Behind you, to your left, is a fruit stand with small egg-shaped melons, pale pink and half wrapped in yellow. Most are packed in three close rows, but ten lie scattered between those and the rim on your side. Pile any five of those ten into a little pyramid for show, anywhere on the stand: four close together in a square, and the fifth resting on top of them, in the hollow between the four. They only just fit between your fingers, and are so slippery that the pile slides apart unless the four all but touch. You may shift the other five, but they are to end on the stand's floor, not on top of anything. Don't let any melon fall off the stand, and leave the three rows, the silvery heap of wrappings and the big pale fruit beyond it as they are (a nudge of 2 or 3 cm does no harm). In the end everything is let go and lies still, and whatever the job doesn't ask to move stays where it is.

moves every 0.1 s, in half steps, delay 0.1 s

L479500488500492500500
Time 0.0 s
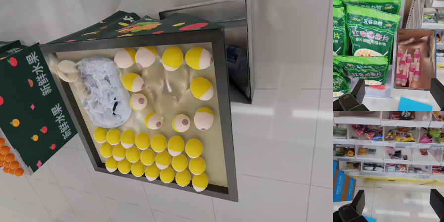C633 R538574425485587547595499531087 L377574374485587546595501530087

L457500478500486500500
L417500450500470500500
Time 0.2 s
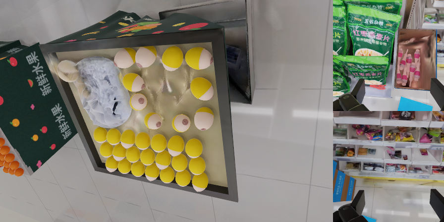C633 R538574425485587547595499531087 L375574373483587546595501533087

L394502433498462499500
L377502409498452499500
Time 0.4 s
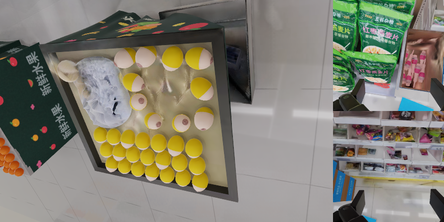C633 R538574425485587547595499531087 L368574368479587544591501541087

L377502398496450498500
L380502384497448496500
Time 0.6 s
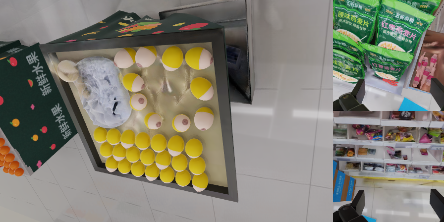C633 R538574425485587547595499531087 L360575362475588541586501551087

L387504379497448496500
L397506370495448496500
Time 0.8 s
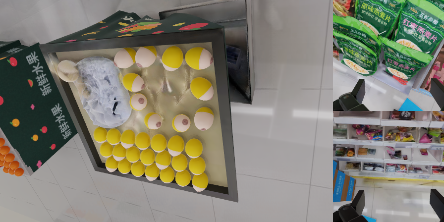C633 R538574425485587547595499531087 L348575352469588535576501565087

L406508366495446496500
L416512359496446494500
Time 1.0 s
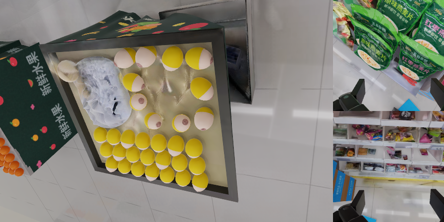C633 R538574425485587547595499531087 L337576337464589527561501579087

L422514355496446494500
L432518349497448492500
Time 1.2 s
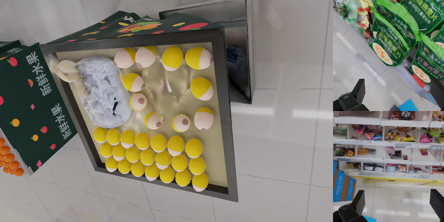C633 R538574425485587547595499531087 L331577328463590521551501586087

L439520348497448492500
L451528345498448490500
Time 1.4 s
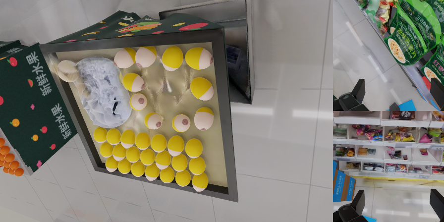C633 R538574425485587547595499531087 L323579311462592512532501595087

L456530345498450490500
L466536343499450488500
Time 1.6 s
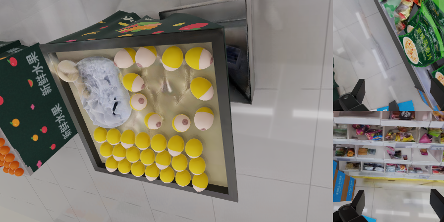C633 R538574425485587547595499531087 L320580300463593507520501598087

L472538343501450489500
L483542344501452489500
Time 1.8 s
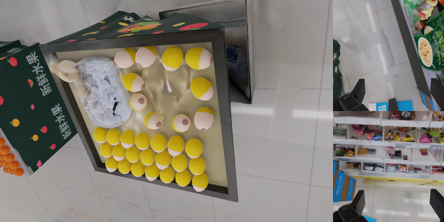C633 R538574425485587547595499531087 L316585283466594500500500600087

L488544342501452489500
L496550344502454490500
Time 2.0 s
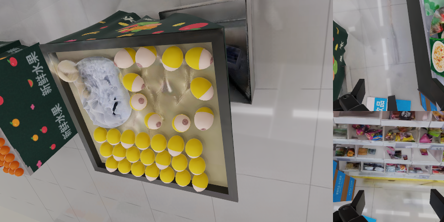C633 R538574425485587547595499531087 L314589268470595495485500599087

L500554343503454488500
L510558346505456489500
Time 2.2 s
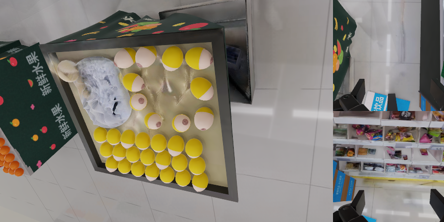C633 R538574425485587547595499531087 L314593254474596492470500596087

L513560349505458489500
L521562351504460491500
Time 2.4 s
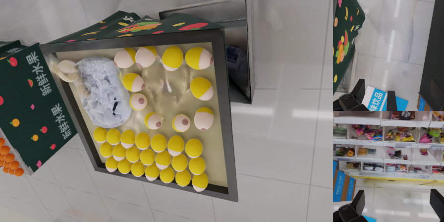C633 R538574425485587547595499531087 L315599240479597490458500591087

L525566353504460491500
L533568354506460492500
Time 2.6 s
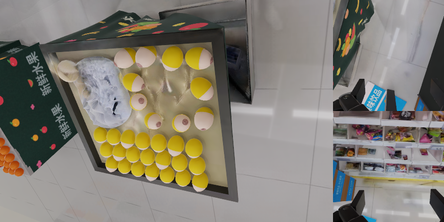C633 R538574425485587547595499531087 L317604227484598489447500585087

L535570355508462493500
L541572360508464493500
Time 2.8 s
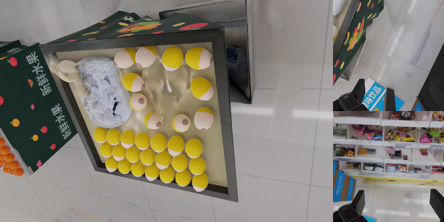C633 R538574425485587547595499531087 L320611214488599489436500577087

L545574362508464493500
L552576365508466493500
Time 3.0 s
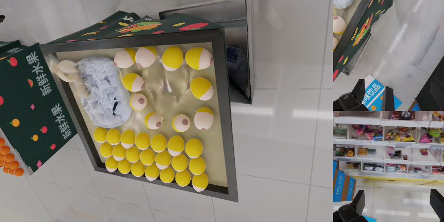C633 R538574425485587547595499531087 L324617201491599491428500569087

L554578366507466494500
L559580369507468494500
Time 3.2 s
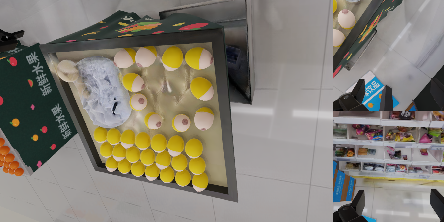C633 R538574425485587547595499531087 L327623192494599492422500563087

L562582372506468496500
L567582375506470496500
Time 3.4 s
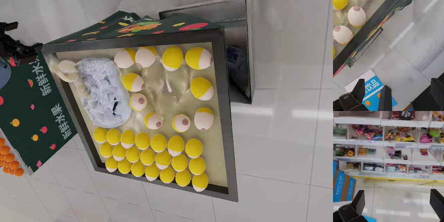C633 R538574425485587547595499531087 L332630180496600494416500555087

L570584378506472496500
L574584380505472498500
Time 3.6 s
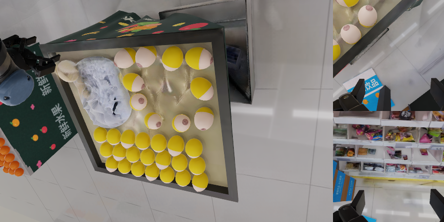C633 R538574425485587547595499531087 L340639166498600496410500544087

L577586383505474498500
L581588388504474500500
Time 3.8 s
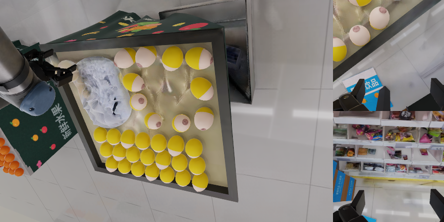C633 R538574425485587547595499531087 L345645158499600497408500539087

L583588389504476500500
L581584399503478499500
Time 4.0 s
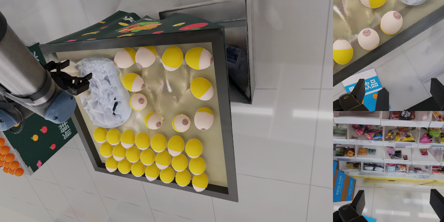C633 R538574425485587547595499531087 L354655145500600499404500529087

L577578406503480499500
L557558434501486498500
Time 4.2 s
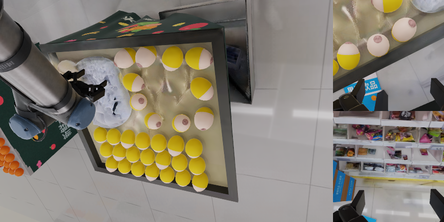C633 R538574425485587547595499531087 L361662136500600500403500522087

L543542451500490500500
L518520480
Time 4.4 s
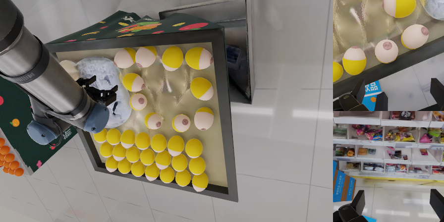C633 R538574425485587547595499531087 L367668130500600500402500518087

L510508489
hold
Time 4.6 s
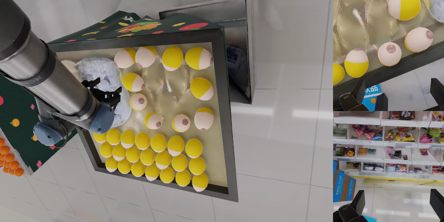C633 R538574425485587547595499531087 L368669128500600500401500517087

hold
L502522501
L505544504
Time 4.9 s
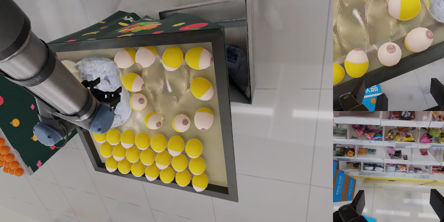C633 R538574425485587547595499531087 L368669128500600500401500517087

L507586508500496500500
L510612511
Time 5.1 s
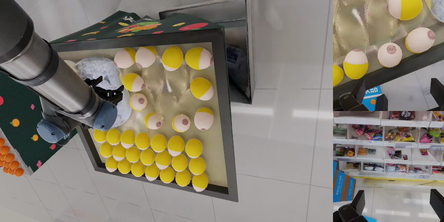C633 R538574425485587547595499531087 L369674128500600500401500517087

L512634512500494500500
L513638510500494500500
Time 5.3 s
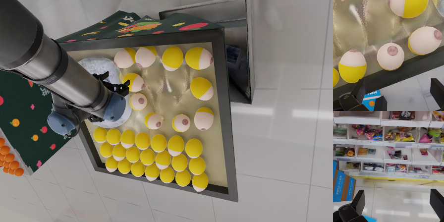C633 R538574425485587547595499531087 L370685129500600500401500515087

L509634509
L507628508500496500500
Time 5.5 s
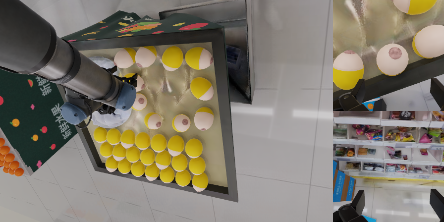C633 R538574425485587547595499531087 L371697130500600500401500513087

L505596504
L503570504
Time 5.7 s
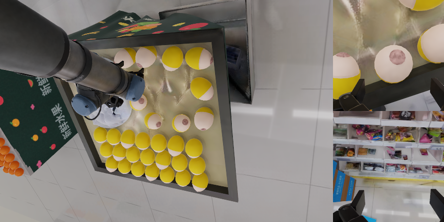C633 R538574425485587547595499531087 L371705130500600500401500513087

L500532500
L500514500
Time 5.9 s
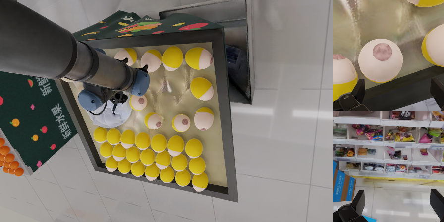C633 R538574425485587547595499531087 L371713131500600500401500512087

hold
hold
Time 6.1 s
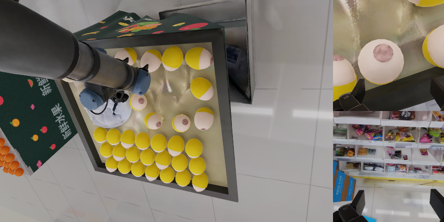C633 R538574425485587547595499531087 L371714131500600500401500512087

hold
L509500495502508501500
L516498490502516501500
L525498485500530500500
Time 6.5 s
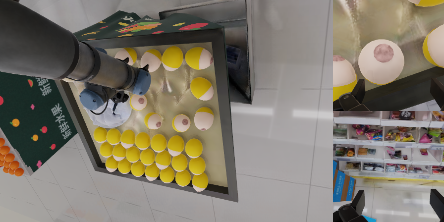C633 R538574425485587547595499531087 L372714130500600500401500515087

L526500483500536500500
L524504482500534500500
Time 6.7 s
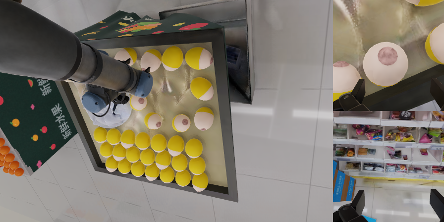C633 R538574425485587547595499531087 L374714129500600500403500524087

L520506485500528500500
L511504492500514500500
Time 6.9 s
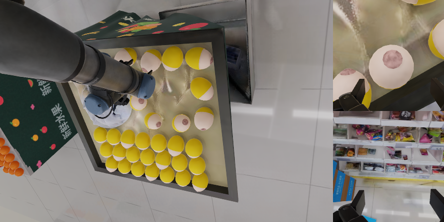C633 R538574425485587547595499531087 L376714128500600500406500534087

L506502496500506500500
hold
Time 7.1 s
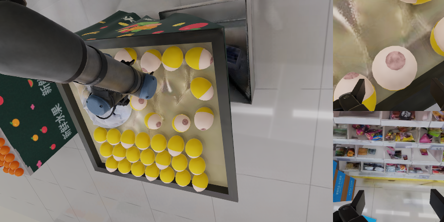C633 R538574425485587547595499531087 L377714127500600500408500538087

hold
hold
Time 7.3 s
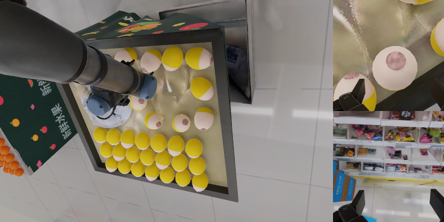C633 R538574425485587547595499531087 L377714127500600500408500538087

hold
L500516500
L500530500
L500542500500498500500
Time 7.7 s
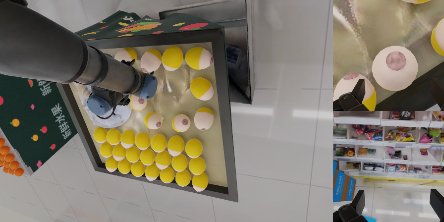C633 R538574425485587547595499531087 L377716127500600500408500538087

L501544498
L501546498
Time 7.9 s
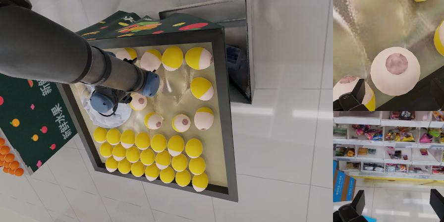C633 R538574425485587547595499531087 L377720127500600500407500538087

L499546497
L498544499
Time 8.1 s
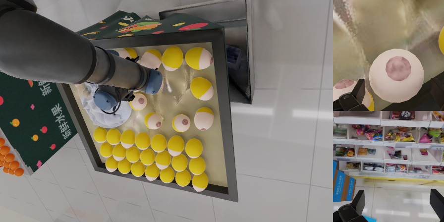C633 R538574425485587547595499531087 L378724127500600500407500537087

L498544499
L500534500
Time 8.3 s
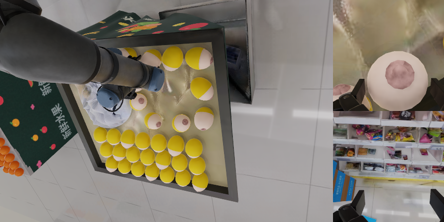C633 R538574425485587547595499531087 L378728127500600500407500537087

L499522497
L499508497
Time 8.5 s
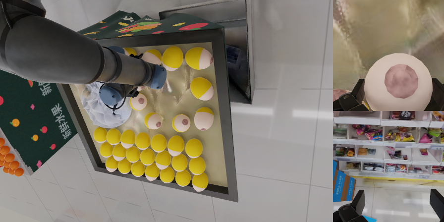C633 R538574425485587547595499531087 L378731127500600501407500537087

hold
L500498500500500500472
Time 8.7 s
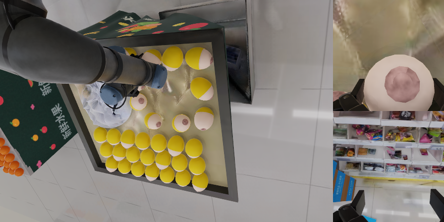C633 R538574425485587547595499531087 L378732127500600500407500537087

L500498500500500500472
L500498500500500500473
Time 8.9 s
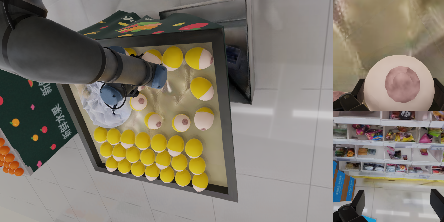C633 R538574425485587547595499531087 L377732127500600500407500537086

L500498500500500500475
L500498500500500500475
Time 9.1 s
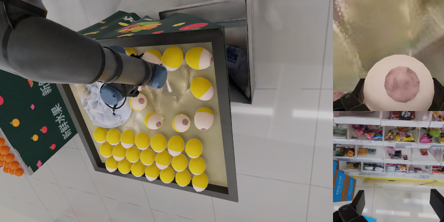C633 R538574425485587547595499531087 L377732127500600501407500537085

L500498500500500500475
L500480500
L498462499
L506428487
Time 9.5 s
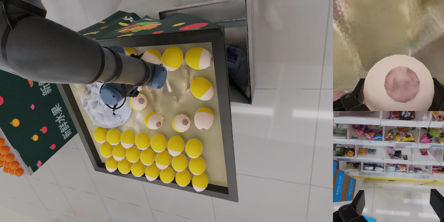C633 R538574425485587547595499531087 L377730127500600501407500537085

L514410475498498499490
L535418439498494499490
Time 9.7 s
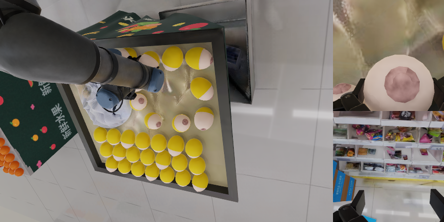C633 R538574425485587547595499531087 L378724126500600501407500537085

L552440412498492499490
L563474395500492500490
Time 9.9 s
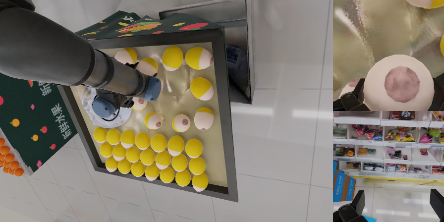C633 R538574425485587547595499531087 L381716121500600500407500536085

L561496403500492500490
L545514428
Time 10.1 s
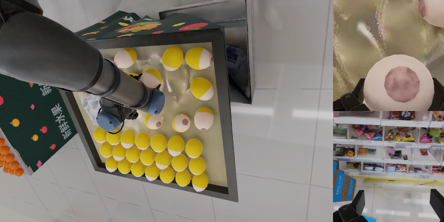C633 R538574425485587547595499531087 L385714114500600500406500534085

L531518453
L513514482
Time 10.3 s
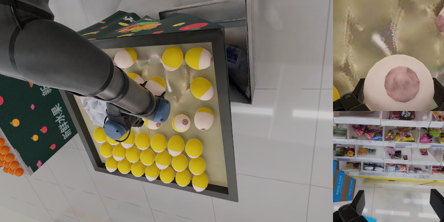C633 R538574425485587547595499531087 L391715105500600500405500531085

L505508489
L500502500
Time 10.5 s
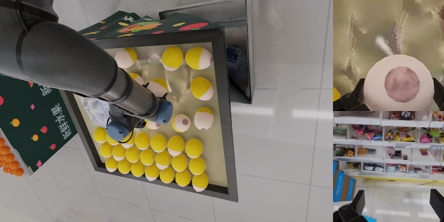C633 R538574425485587547595499531087 L392716103500600500405500531085

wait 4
L500518500
L500536500
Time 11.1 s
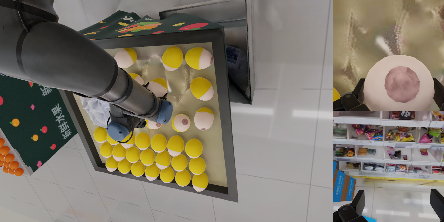C633 R538574425485587547595499531087 L392716103500600500405500531085

L501558503
L501562503
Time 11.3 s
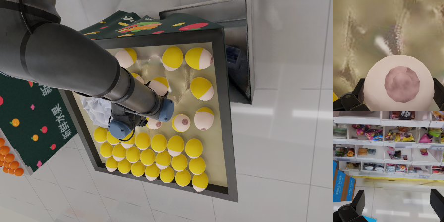C633 R538574425485587547595499531087 L392720103500600500405500531085

L501554503
L502542501
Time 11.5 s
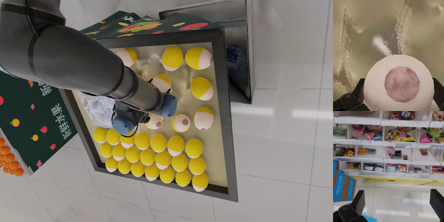C633 R538574425485587547595499531087 L392726104500600500405500531085

L502528501
L502524501
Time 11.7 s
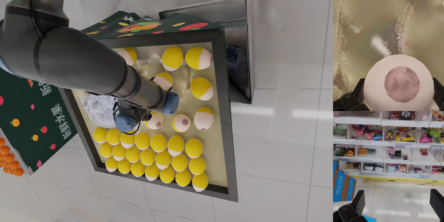C633 R538574425485587547595499531087 L392728104500600500405500531085

L503514499500502500514
L503508499
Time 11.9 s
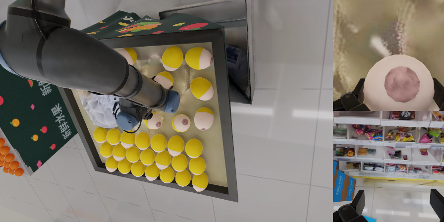C633 R538574425485587547595499531087 L392731104500600500405500532085

hold
hold
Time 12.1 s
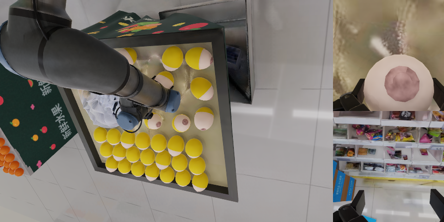C633 R538574425485587547595499531087 L392731104500600500405500532087

hold
hold
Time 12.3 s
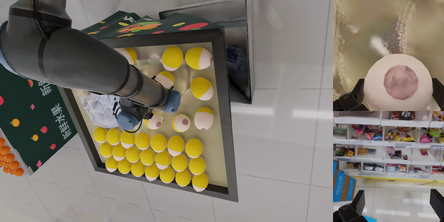C633 R538574425485587547595499531087 L392731104500600500405500532087

hold
L500478500
L500456500
L508410502500498500500
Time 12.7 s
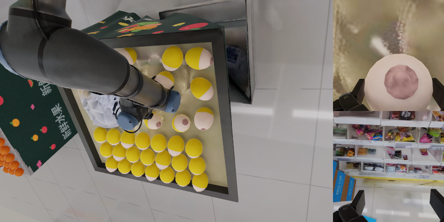C633 R538574425485587547595499531087 L392730104500600500405500532087

L517384501
L560406504500464500500
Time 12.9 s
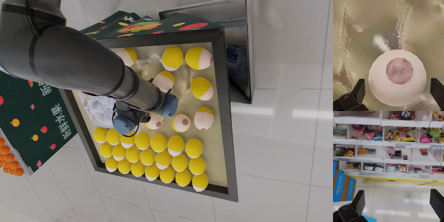C633 R538574425485587547595499531087 L393722104500600500405500532087

L597448506500432500500
L615488510500408500500
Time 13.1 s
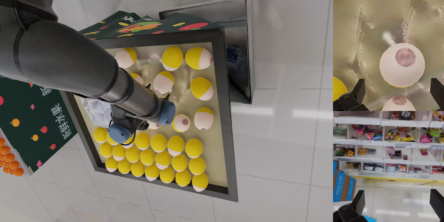C633 R538574425485587547595499531087 L399714104500600500402500521087

L604492509500408500500
L593496508500408500500
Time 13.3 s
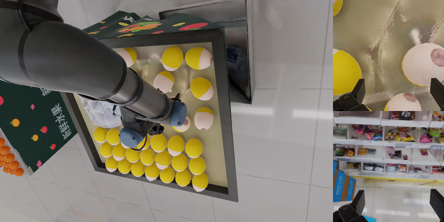C633 R538574425485587547595499531087 L409713105500600500400500492087

L594496507500408500500
L596496507500410500500
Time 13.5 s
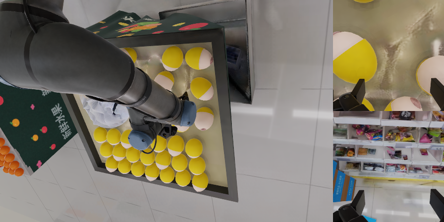C633 R538574425485587547595499531087 L418713106500600501407500463087

L602498508500412500500
L582508505500434500500
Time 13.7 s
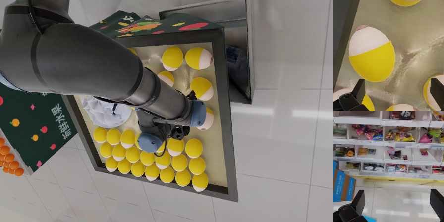C633 R538574425485587547595499531087 L427713107500600501421500438087

L560520504498456499500
L526518501498482499500
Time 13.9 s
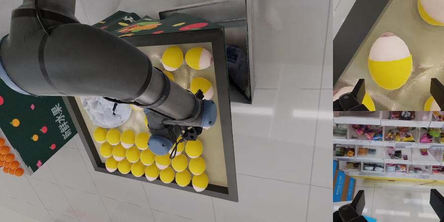C633 R538574425485587547595499531087 L434714107500600501436500424087

L512508503500492500500
hold
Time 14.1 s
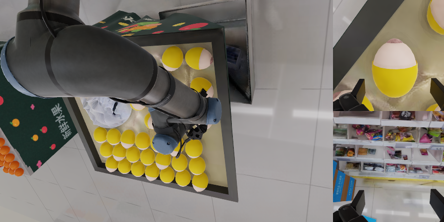C633 R538574425485587547595499531087 L437715107500600500440500420087

hold
hold
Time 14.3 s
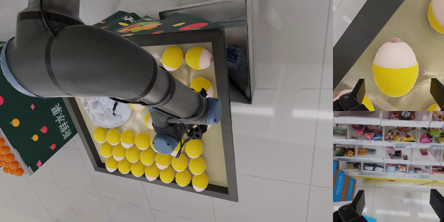C633 R538574425485587547595499531087 L437715108500600500440500420087

hold
L500514500
L500530500
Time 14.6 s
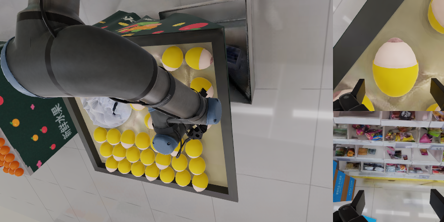C633 R538574425485587547595499531087 L437715108500600501440500420087

L501544498
L501546498
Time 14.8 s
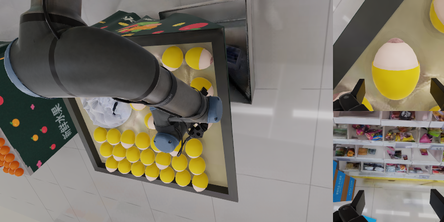C633 R538574425485587547595499531087 L437717108500600501440500420087

L501548498
L500548500
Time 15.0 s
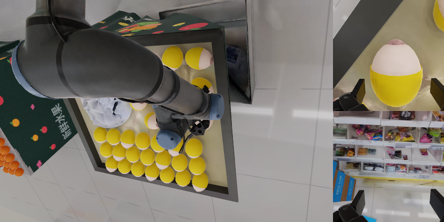C633 R538574425485587547595499531087 L437723107500600501440500420087

L500546500
L500544500
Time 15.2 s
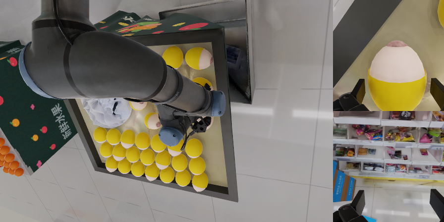C633 R538574425485587547595499531087 L437727107500600501440500420087

L500532500
L500524500
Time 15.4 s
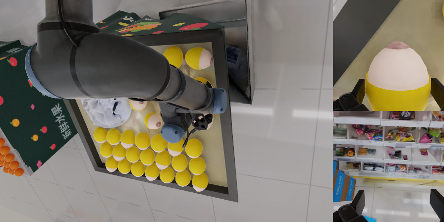C633 R538574425485587547595499531087 L437730107500600501440500420087

L500510500
L501504498
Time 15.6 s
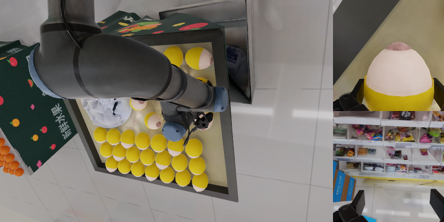C633 R538574425485587547595499531087 L437732108500600501440500420087

L501498498500500500472
L501496498500500500472
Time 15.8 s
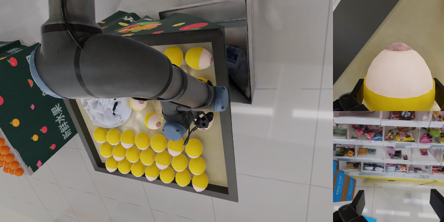C633 R538574425485587547595499531087 L437733108500600501440500420087

L500498500500500500474
L500498500500500500477
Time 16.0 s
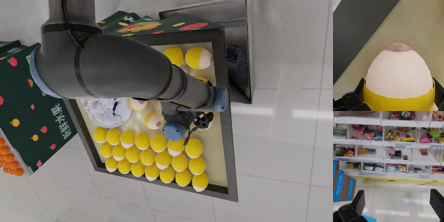C633 R538574425485587547595499531087 L437733107500600501440500420082

L500498500500500500477
L500498500500500500477
L500478500
L500458500
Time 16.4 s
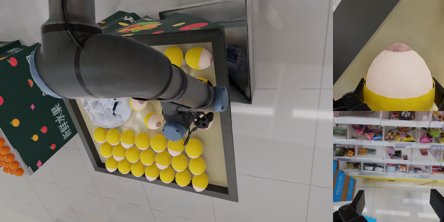C633 R538574425485587547595499531087 L437732108500600501440500420082

L480422504498490499490
L462402506498482499490
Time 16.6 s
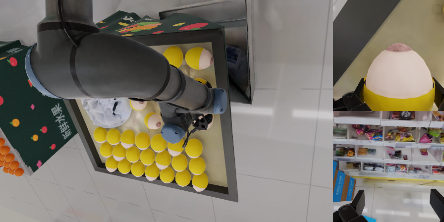C633 R538574425485587547595499531087 L437728108500600501440501420082

L420422515498462499490
L396458520500448500490
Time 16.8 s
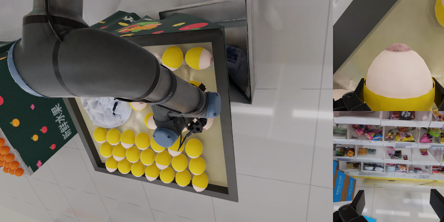C633 R538574425485587547595499531087 L434722108500600500444500417082

L404498521500454500490
L434504513500472500490
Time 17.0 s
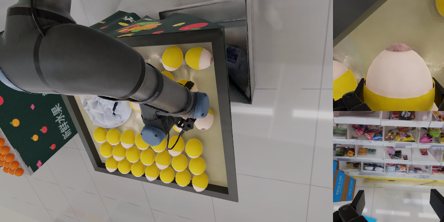C633 R538574425485587547595499531087 L425717110500600501458500409082

L471506504498492499490
L486502502
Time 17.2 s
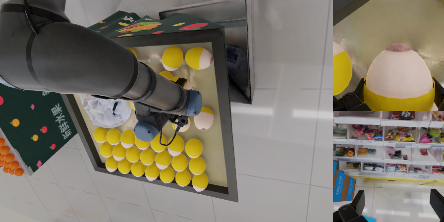C633 R538574425485587547595499531087 L418718112500600501468500405082

hold
hold
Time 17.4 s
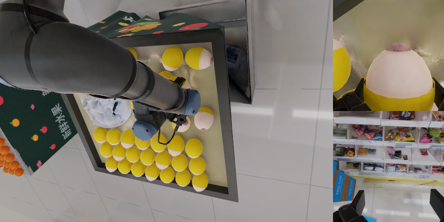C633 R538574425485587547595499531087 L417718112500600500469500405082

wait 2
L495516502
L489534504
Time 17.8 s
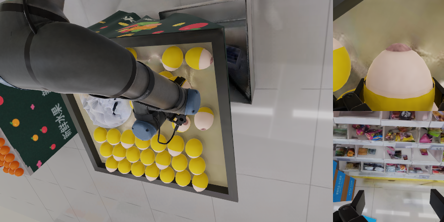C633 R538574425485587547595499531087 L417718112500600500469500405082

L483554508
L481560509502498501490
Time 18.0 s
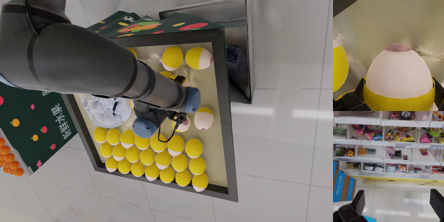C633 R538574425485587547595499531087 L416721112500600500468500405082

L483552508
L487540505
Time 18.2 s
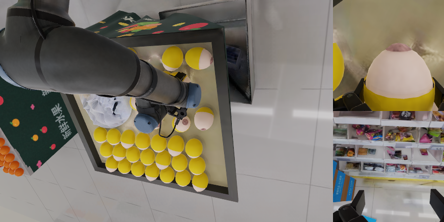C633 R538574425485587547595499531087 L414727113500600500469500405082

L490526502
L493522501
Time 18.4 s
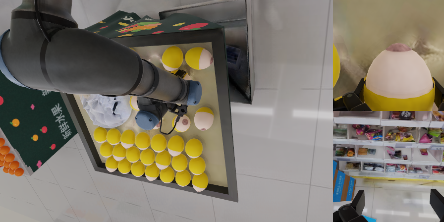C633 R538574425485587547595499531087 L413729113500600501469501405082

L496514500500500500514
L498508499500500500505
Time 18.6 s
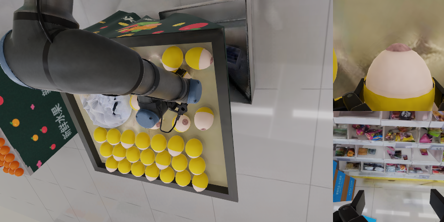C633 R538574425485587547595499531087 L412732114500600501469501405082

L498502499500500500505
hold
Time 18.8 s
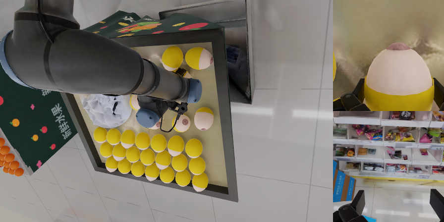C633 R538574425485587547595499531087 L412732114500600501469500405086

hold
hold
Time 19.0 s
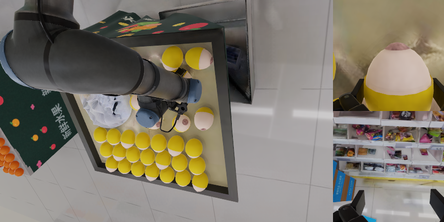C633 R538574425485587547595499531087 L412732114500600501469500405087

hold
L500480500
L500458500
L509418513500494500500
L519396526500490500500
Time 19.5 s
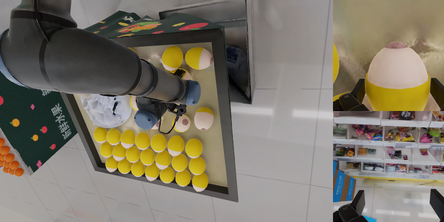C633 R538574425485587547595499531087 L412728114500600501469501405087

L545408565500476500500
L565436592498466499500
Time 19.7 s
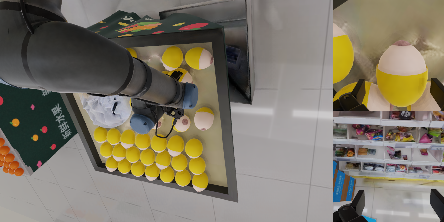C633 R538574425485587547595499531087 L413721116500600501472501404087

L578476612498462499500
L577492609498464499500
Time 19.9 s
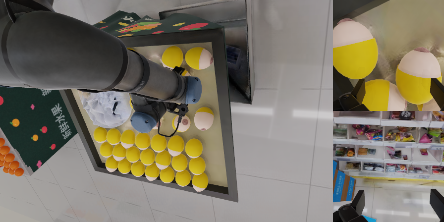C633 R538574425485587547595499531087 L420714126500600500484500401087

L559510581500476500500
L541512554500484500500
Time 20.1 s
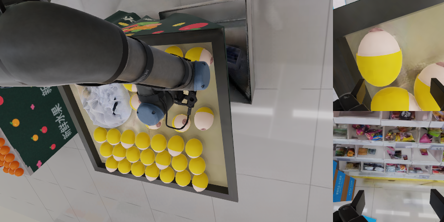C633 R538574425485587547595499531087 L427714136500600500495500400087

L518510522
L507504512
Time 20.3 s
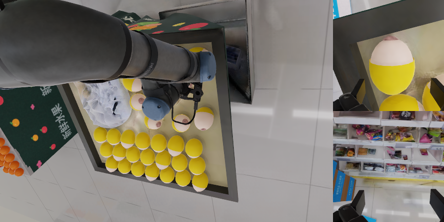C633 R538574425485587547595499531087 L429715139500600500498500400087

hold
hold
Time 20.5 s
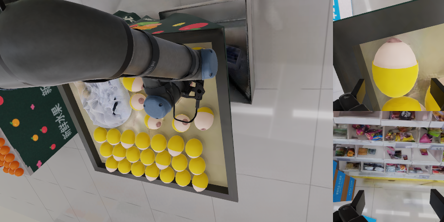C633 R538574425485587547595499531087 L430715140500600500499500400087

L502514501
L502528501
L502544501
L500546500
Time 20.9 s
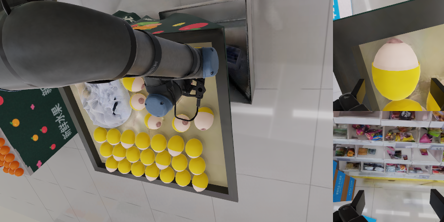C633 R538574425485587547595499531087 L430717141500600500500500400087

L500548500
L500548500
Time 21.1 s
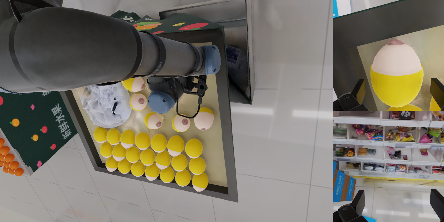C633 R538574425485587547595499531087 L430723141500600500500500400087

L501546498
L501544498
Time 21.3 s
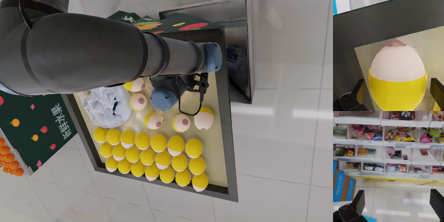C633 R538574425485587547595499531087 L430726141500600500500500400087

L501534498
L500524500
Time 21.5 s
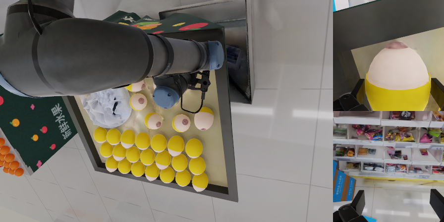C633 R538574425485587547595499531087 L430730140500600500500500400087

L500512500
L500504500
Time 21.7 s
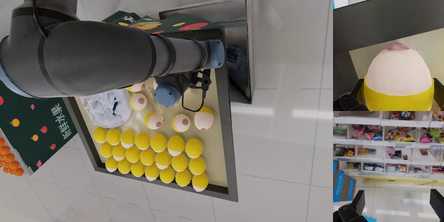C633 R538574425485587547595499531087 L430732140500600500500500400087

L500500500500500500472
L500498500500500500472
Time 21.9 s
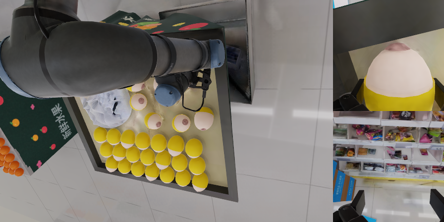C633 R538574425485587547595499531087 L430732140500600500500500400087

L500498500500500500474
L500498500500500500477
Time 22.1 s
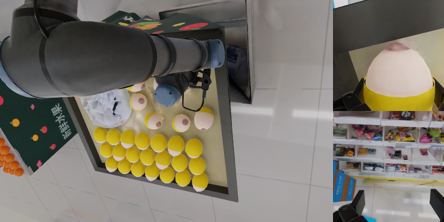C633 R538574425485587547595499531087 L430732140500600500500500400083

L500498500500500500477
L500498500500500500477
L500480500
L500460500
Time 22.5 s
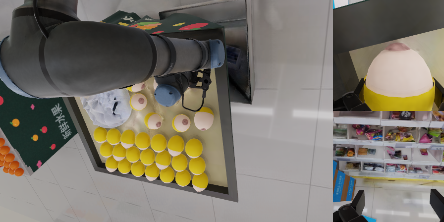C633 R538574425485587547595499531087 L430732141500600500500500400083

L498422499
L496398498500504500490
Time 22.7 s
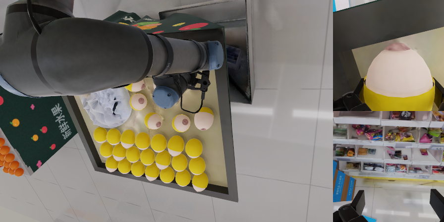C633 R538574425485587547595499531087 L430728141500600500500500400083

L461392488500508500490
L428404479500514500490
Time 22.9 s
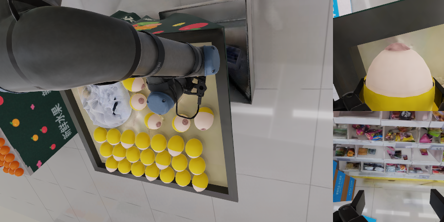C633 R538574425485587547595499531087 L430718140500600500498500400083

L390438471500518500490
L378460467498520499490
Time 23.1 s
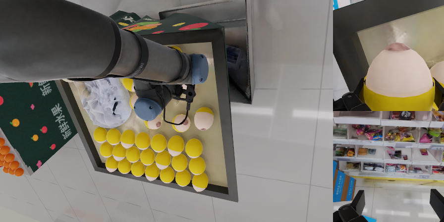C633 R538574425485587547595499531087 L424712139500600501495501400083

L368486467500522500490
L368494467500520500490
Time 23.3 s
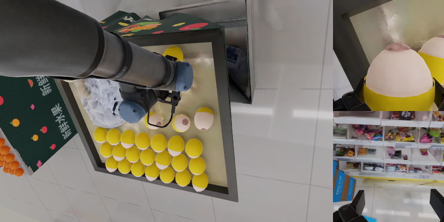C633 R538574425485587547595499531087 L411707136500600500487500401083

L368506465500520500490
L368512465500520500490
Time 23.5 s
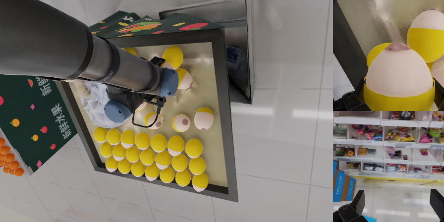C633 R538574425485587547595499531087 L399706133500600500481500402083

L382534465500518500490
L399552466500516500490
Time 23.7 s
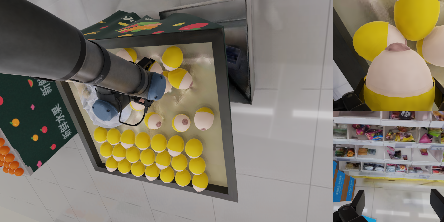C633 R538574425485587547595499531087 L387708129500600500475500403083

L443560476500510500490
L478552485500506500490
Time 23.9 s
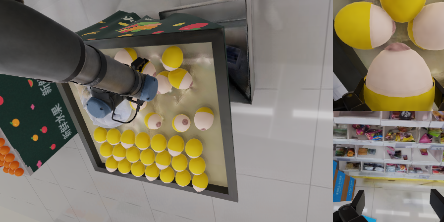C633 R538574425485587547595499531087 L378712126500600500470500404083

L503532495
L502516496
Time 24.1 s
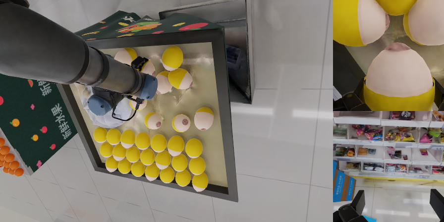C633 R538574425485587547595499531087 L377717125500600500469500405083

hold
hold
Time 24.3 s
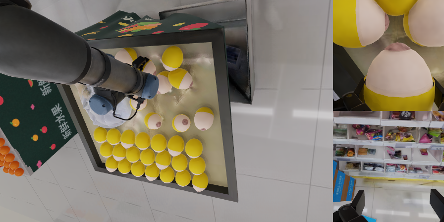C633 R538574425485587547595499531087 L377718125500600500469500405083

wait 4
L507516499
L512534497
L518552495
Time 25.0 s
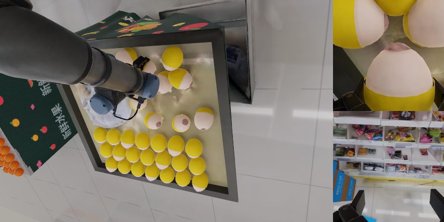C633 R538574425485587547595499531087 L377718125500600500469500405083

L519558493
L518550495
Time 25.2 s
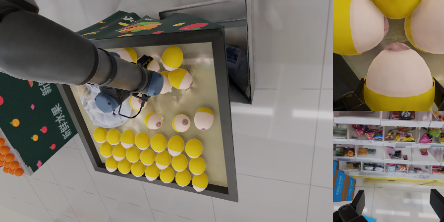C633 R538574425485587547595499531087 L379723125500600500469500405083

L515538496
L510524498
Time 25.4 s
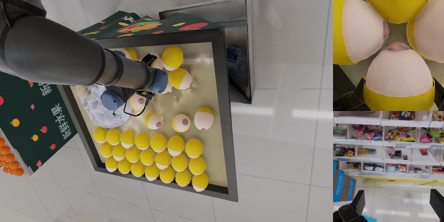C633 R538574425485587547595499531087 L381729124500600500469500405083

L508520497
L504512500500500500514
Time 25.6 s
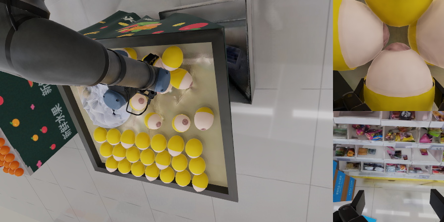C633 R538574425485587547595499531087 L381730124500600500469500405083

L503506499500500500505
L500500500500500500505
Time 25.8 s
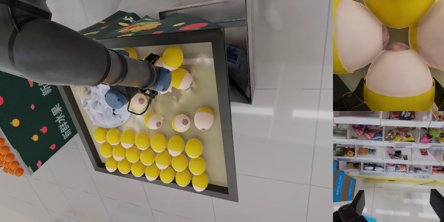C633 R538574425485587547595499531087 L382732124500600500469500405083

hold
hold
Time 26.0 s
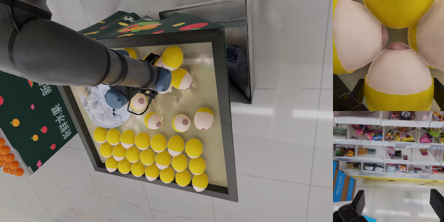C633 R538574425485587547595499531087 L382732123500600500469500405087

hold
L499482502
L499462502
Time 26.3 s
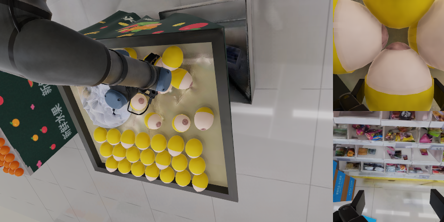C633 R538574425485587547595499531087 L382732124500600500469500405087

L491426491
L483404483
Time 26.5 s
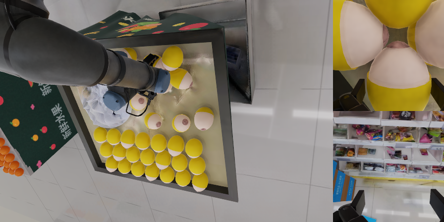C633 R538574425485587547595499531087 L382728124500600500469500405087

L452408451
L430428428
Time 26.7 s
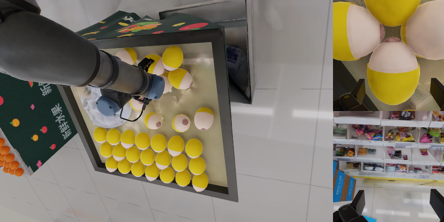C633 R538574425485587547595499531087 L380719122500600500469500405087

L409462407500496500500
L406486408
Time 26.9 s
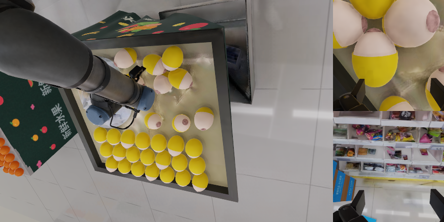C633 R538574425485587547595499531087 L373713114500600500469500405087

L407504410
L412510415
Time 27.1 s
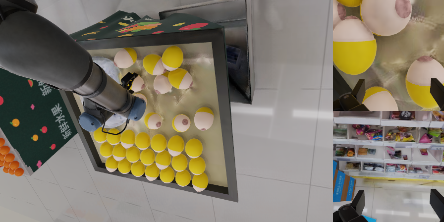C633 R538574425485587547595499531087 L364712105500600500470500405087

L438518440500498500500
L460522459
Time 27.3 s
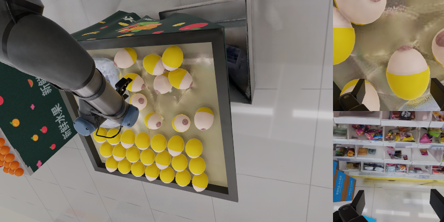C633 R538574425485587547595499531087 L357713098500600500470500404087

L483516485
L492506494
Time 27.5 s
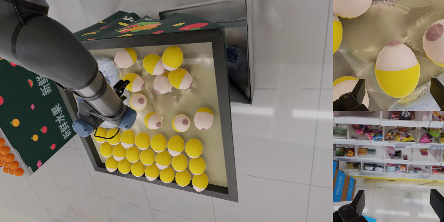C633 R538574425485587547595499531087 L354714095500600500471500404087

hold
hold
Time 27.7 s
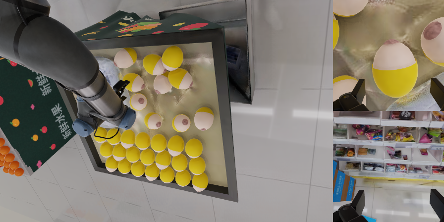C633 R538574425485587547595499531087 L353715094500600500471500404087

hold
L499514502
L499530502
L499544502
L498548499
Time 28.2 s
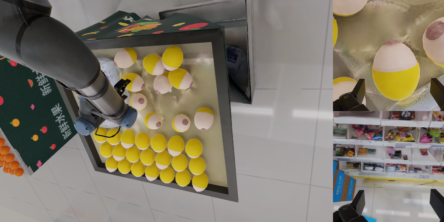C633 R538574425485587547595499531087 L353718095500600500471500404087

L498548499
L498548499
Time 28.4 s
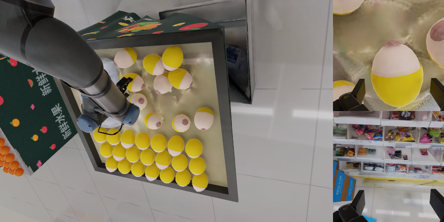C633 R538574425485587547595499531087 L353722095500600500471500404087

L500546500
L498544499
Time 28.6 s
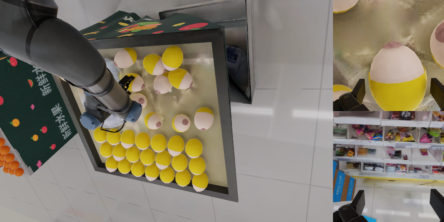C633 R538574425485587547595499531087 L353727095500600500471500404087

L500534500
L500524500
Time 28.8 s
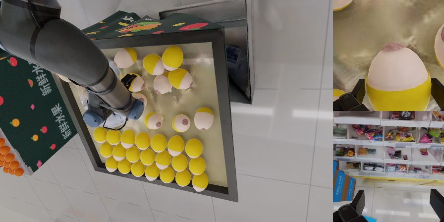C633 R538574425485587547595499531087 L353730095500600500471500404087

L501512498
L499506497
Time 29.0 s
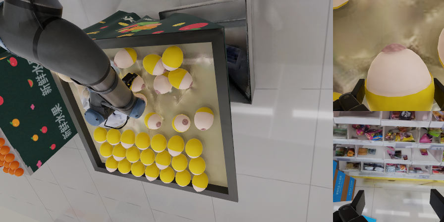C633 R538574425485587547595499531087 L353732095500600500471500404087

L499500497500500500472
L500498500500500500472
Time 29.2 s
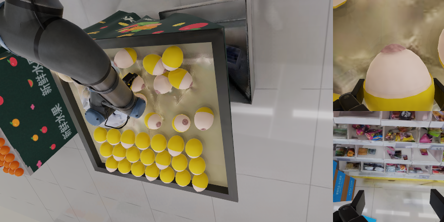C633 R538574425485587547595499531087 L353733094500600500471500404087

L500500500500500500474
L500500500500500500477
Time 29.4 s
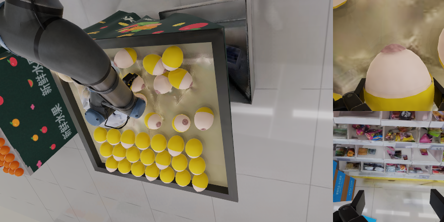C633 R538574425485587547595499531087 L353732094500600500471500404082

L500498500500500500477
L500498500500500500477
L500478500
L500458500
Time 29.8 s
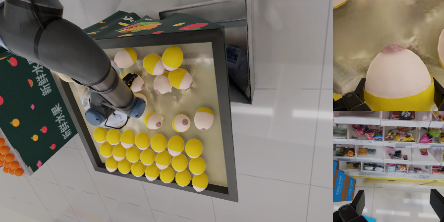C633 R538574425485587547595499531087 L353732095500600500471500404082

L500414500500492500490
L501386498498484499490
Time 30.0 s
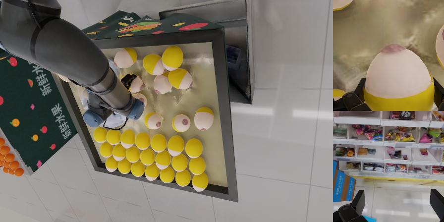C633 R538574425485587547595499531087 L353730095500600501471501404082

L533378515498466499490
L563390531498454499490
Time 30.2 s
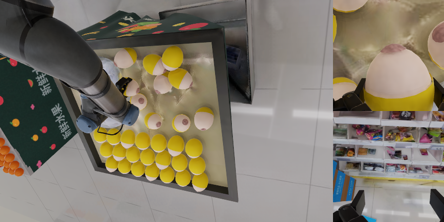C633 R538574425485587547595499531087 L354718095500600501478501403082

L599426553500438500490
L612450557499434502490
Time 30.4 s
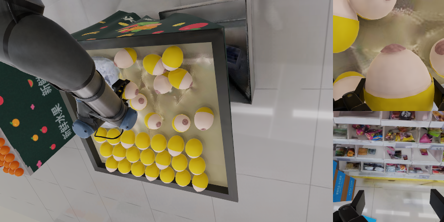C633 R538574425485587547595499531087 L360709099501600501493501400082

L624480565499430502490
L624488565497432501490
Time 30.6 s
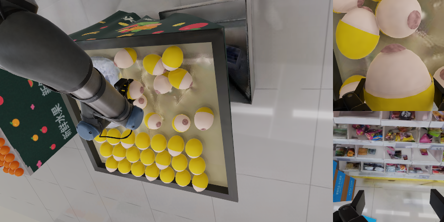C633 R538574425485587547595499531087 L371706105500600501515501401082

L621500563498438499490
L615504561500448500490
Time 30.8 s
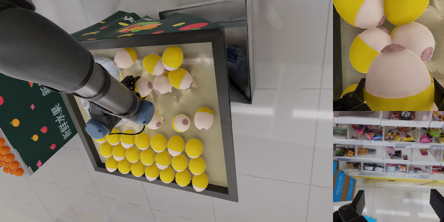C633 R538574425485587547595499531087 L382705111500600500536501407082

L586510543500466500490
L557512529500478500490
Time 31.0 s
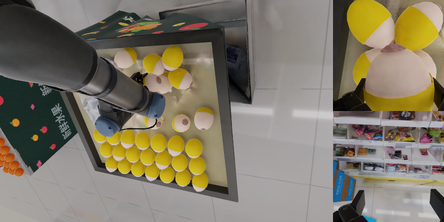C633 R538574425485587547595499531087 L392706116500600501550501413082

L524508511498492499490
L512500503
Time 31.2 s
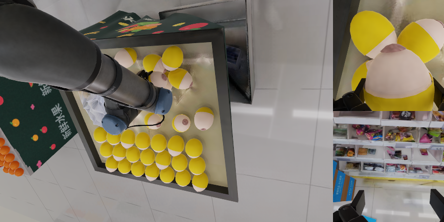C633 R538574425485587547595499531087 L396708119500600501554501416082

L502496496
L501496498
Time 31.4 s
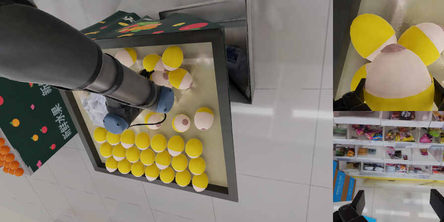C633 R538574425485587547595499531087 L397708119500600501555501416082

L501496498
L501496498
L502496496
L502496496
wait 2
L501510498
L499522497
L498536499
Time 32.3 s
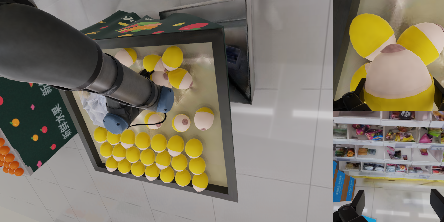C633 R538574425485587547595499531087 L397708119500600500555500416082

L500540500
L500536500
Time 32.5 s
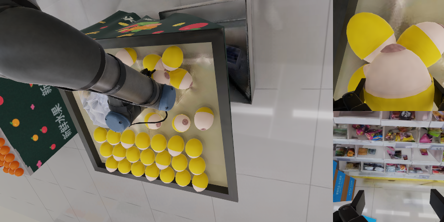C633 R538574425485587547595499531087 L397711119500600500555500416082

L500528500
L499522502
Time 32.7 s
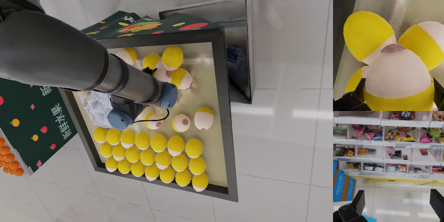C633 R538574425485587547595499531087 L397714119500600500555500416082

L499520502
L499514502
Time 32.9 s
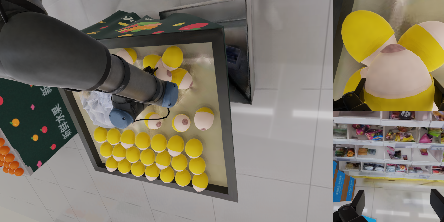C633 R538574425485587547595499531087 L397716119500600500555500416082

L499508502
hold
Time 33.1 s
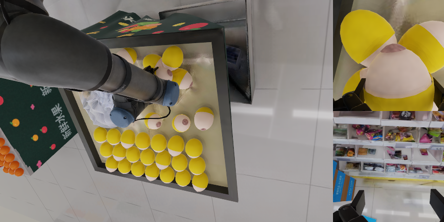C633 R538574425485587547595499531087 L397717119500600500555500416082

hold
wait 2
L500502500500500500514
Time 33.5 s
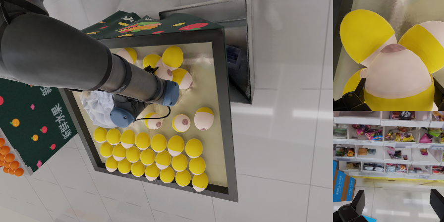C633 R538574425485587547595499531087 L397717119500600500555500416082

L500502500500500500505
L500502500500500500505
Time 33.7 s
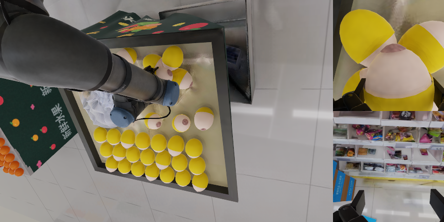C633 R538574425485587547595499531087 L397717119500600500555500416084

hold
L500488500
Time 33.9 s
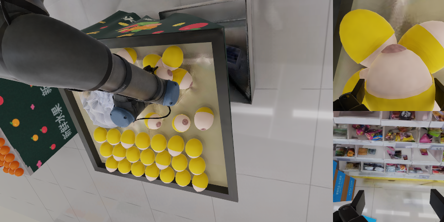C633 R538574425485587547595499531087 L397717119500600500555500416087

L500474500
L500452500
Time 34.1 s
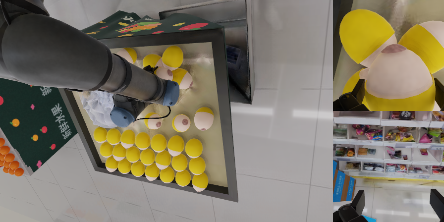C633 R538574425485587547595499531087 L397717119500600500555500416087

L499440502
L499420502
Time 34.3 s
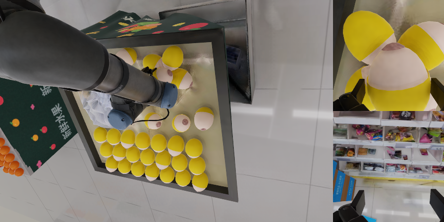C633 R538574425485587547595499531087 L397712119500600500555500416087

L499408502
L500402500
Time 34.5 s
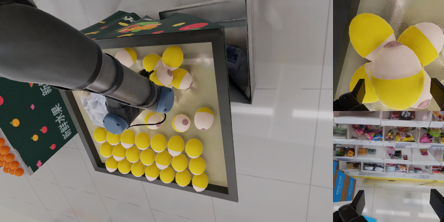C633 R538574425485587547595499531087 L397705119500600500555500416087

L498404499
L499422497
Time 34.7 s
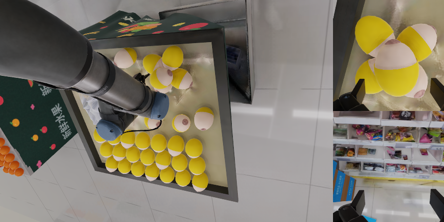C633 R538574425485587547595499531087 L397697119500600500555500416087

L499440497
L500470500
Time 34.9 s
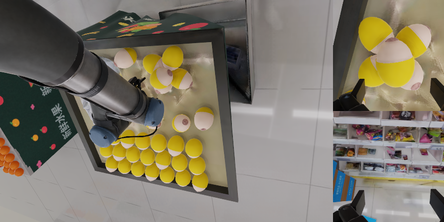C633 R538574425485587547595499531087 L397691119500600500555500416087

L500484500
L500496500
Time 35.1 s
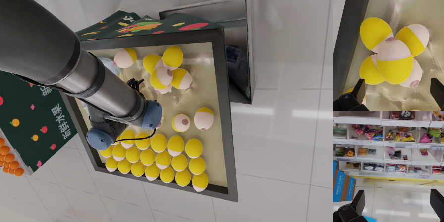C633 R538574425485587547595499531087 L397688119500600500555500416087

hold
hold
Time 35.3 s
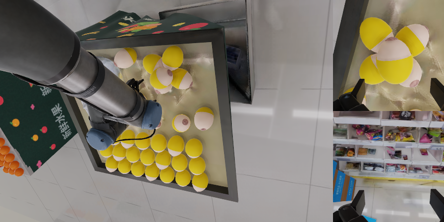C633 R538574425485587547595499531087 L397688119500600500555500416087

hold
hold
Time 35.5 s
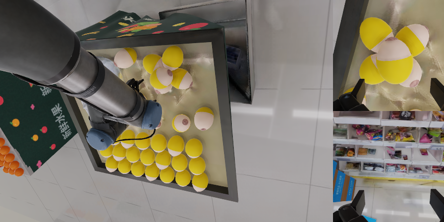C633 R538574425485587547595499531087 L397688119500600500555500416087

hold
hold
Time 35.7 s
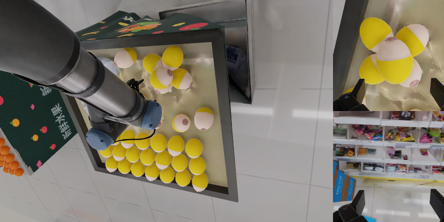C633 R538574425485587547595499531087 L397688119500600500555500416087

hold
hold
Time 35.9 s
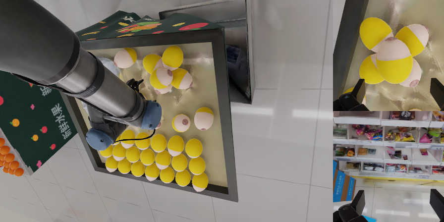C633 R538574425485587547595499531087 L397687119500600500555500416087

hold
hold
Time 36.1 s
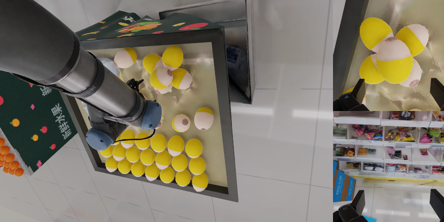C633 R538574425485587547595499531087 L397687119500600500555500416087

hold
hold
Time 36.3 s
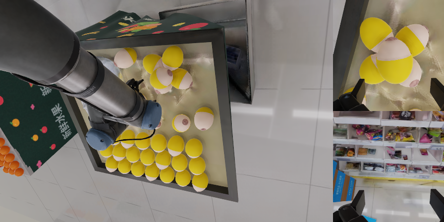C633 R538574425485587547595499531087 L397687119500600500555500416087

done
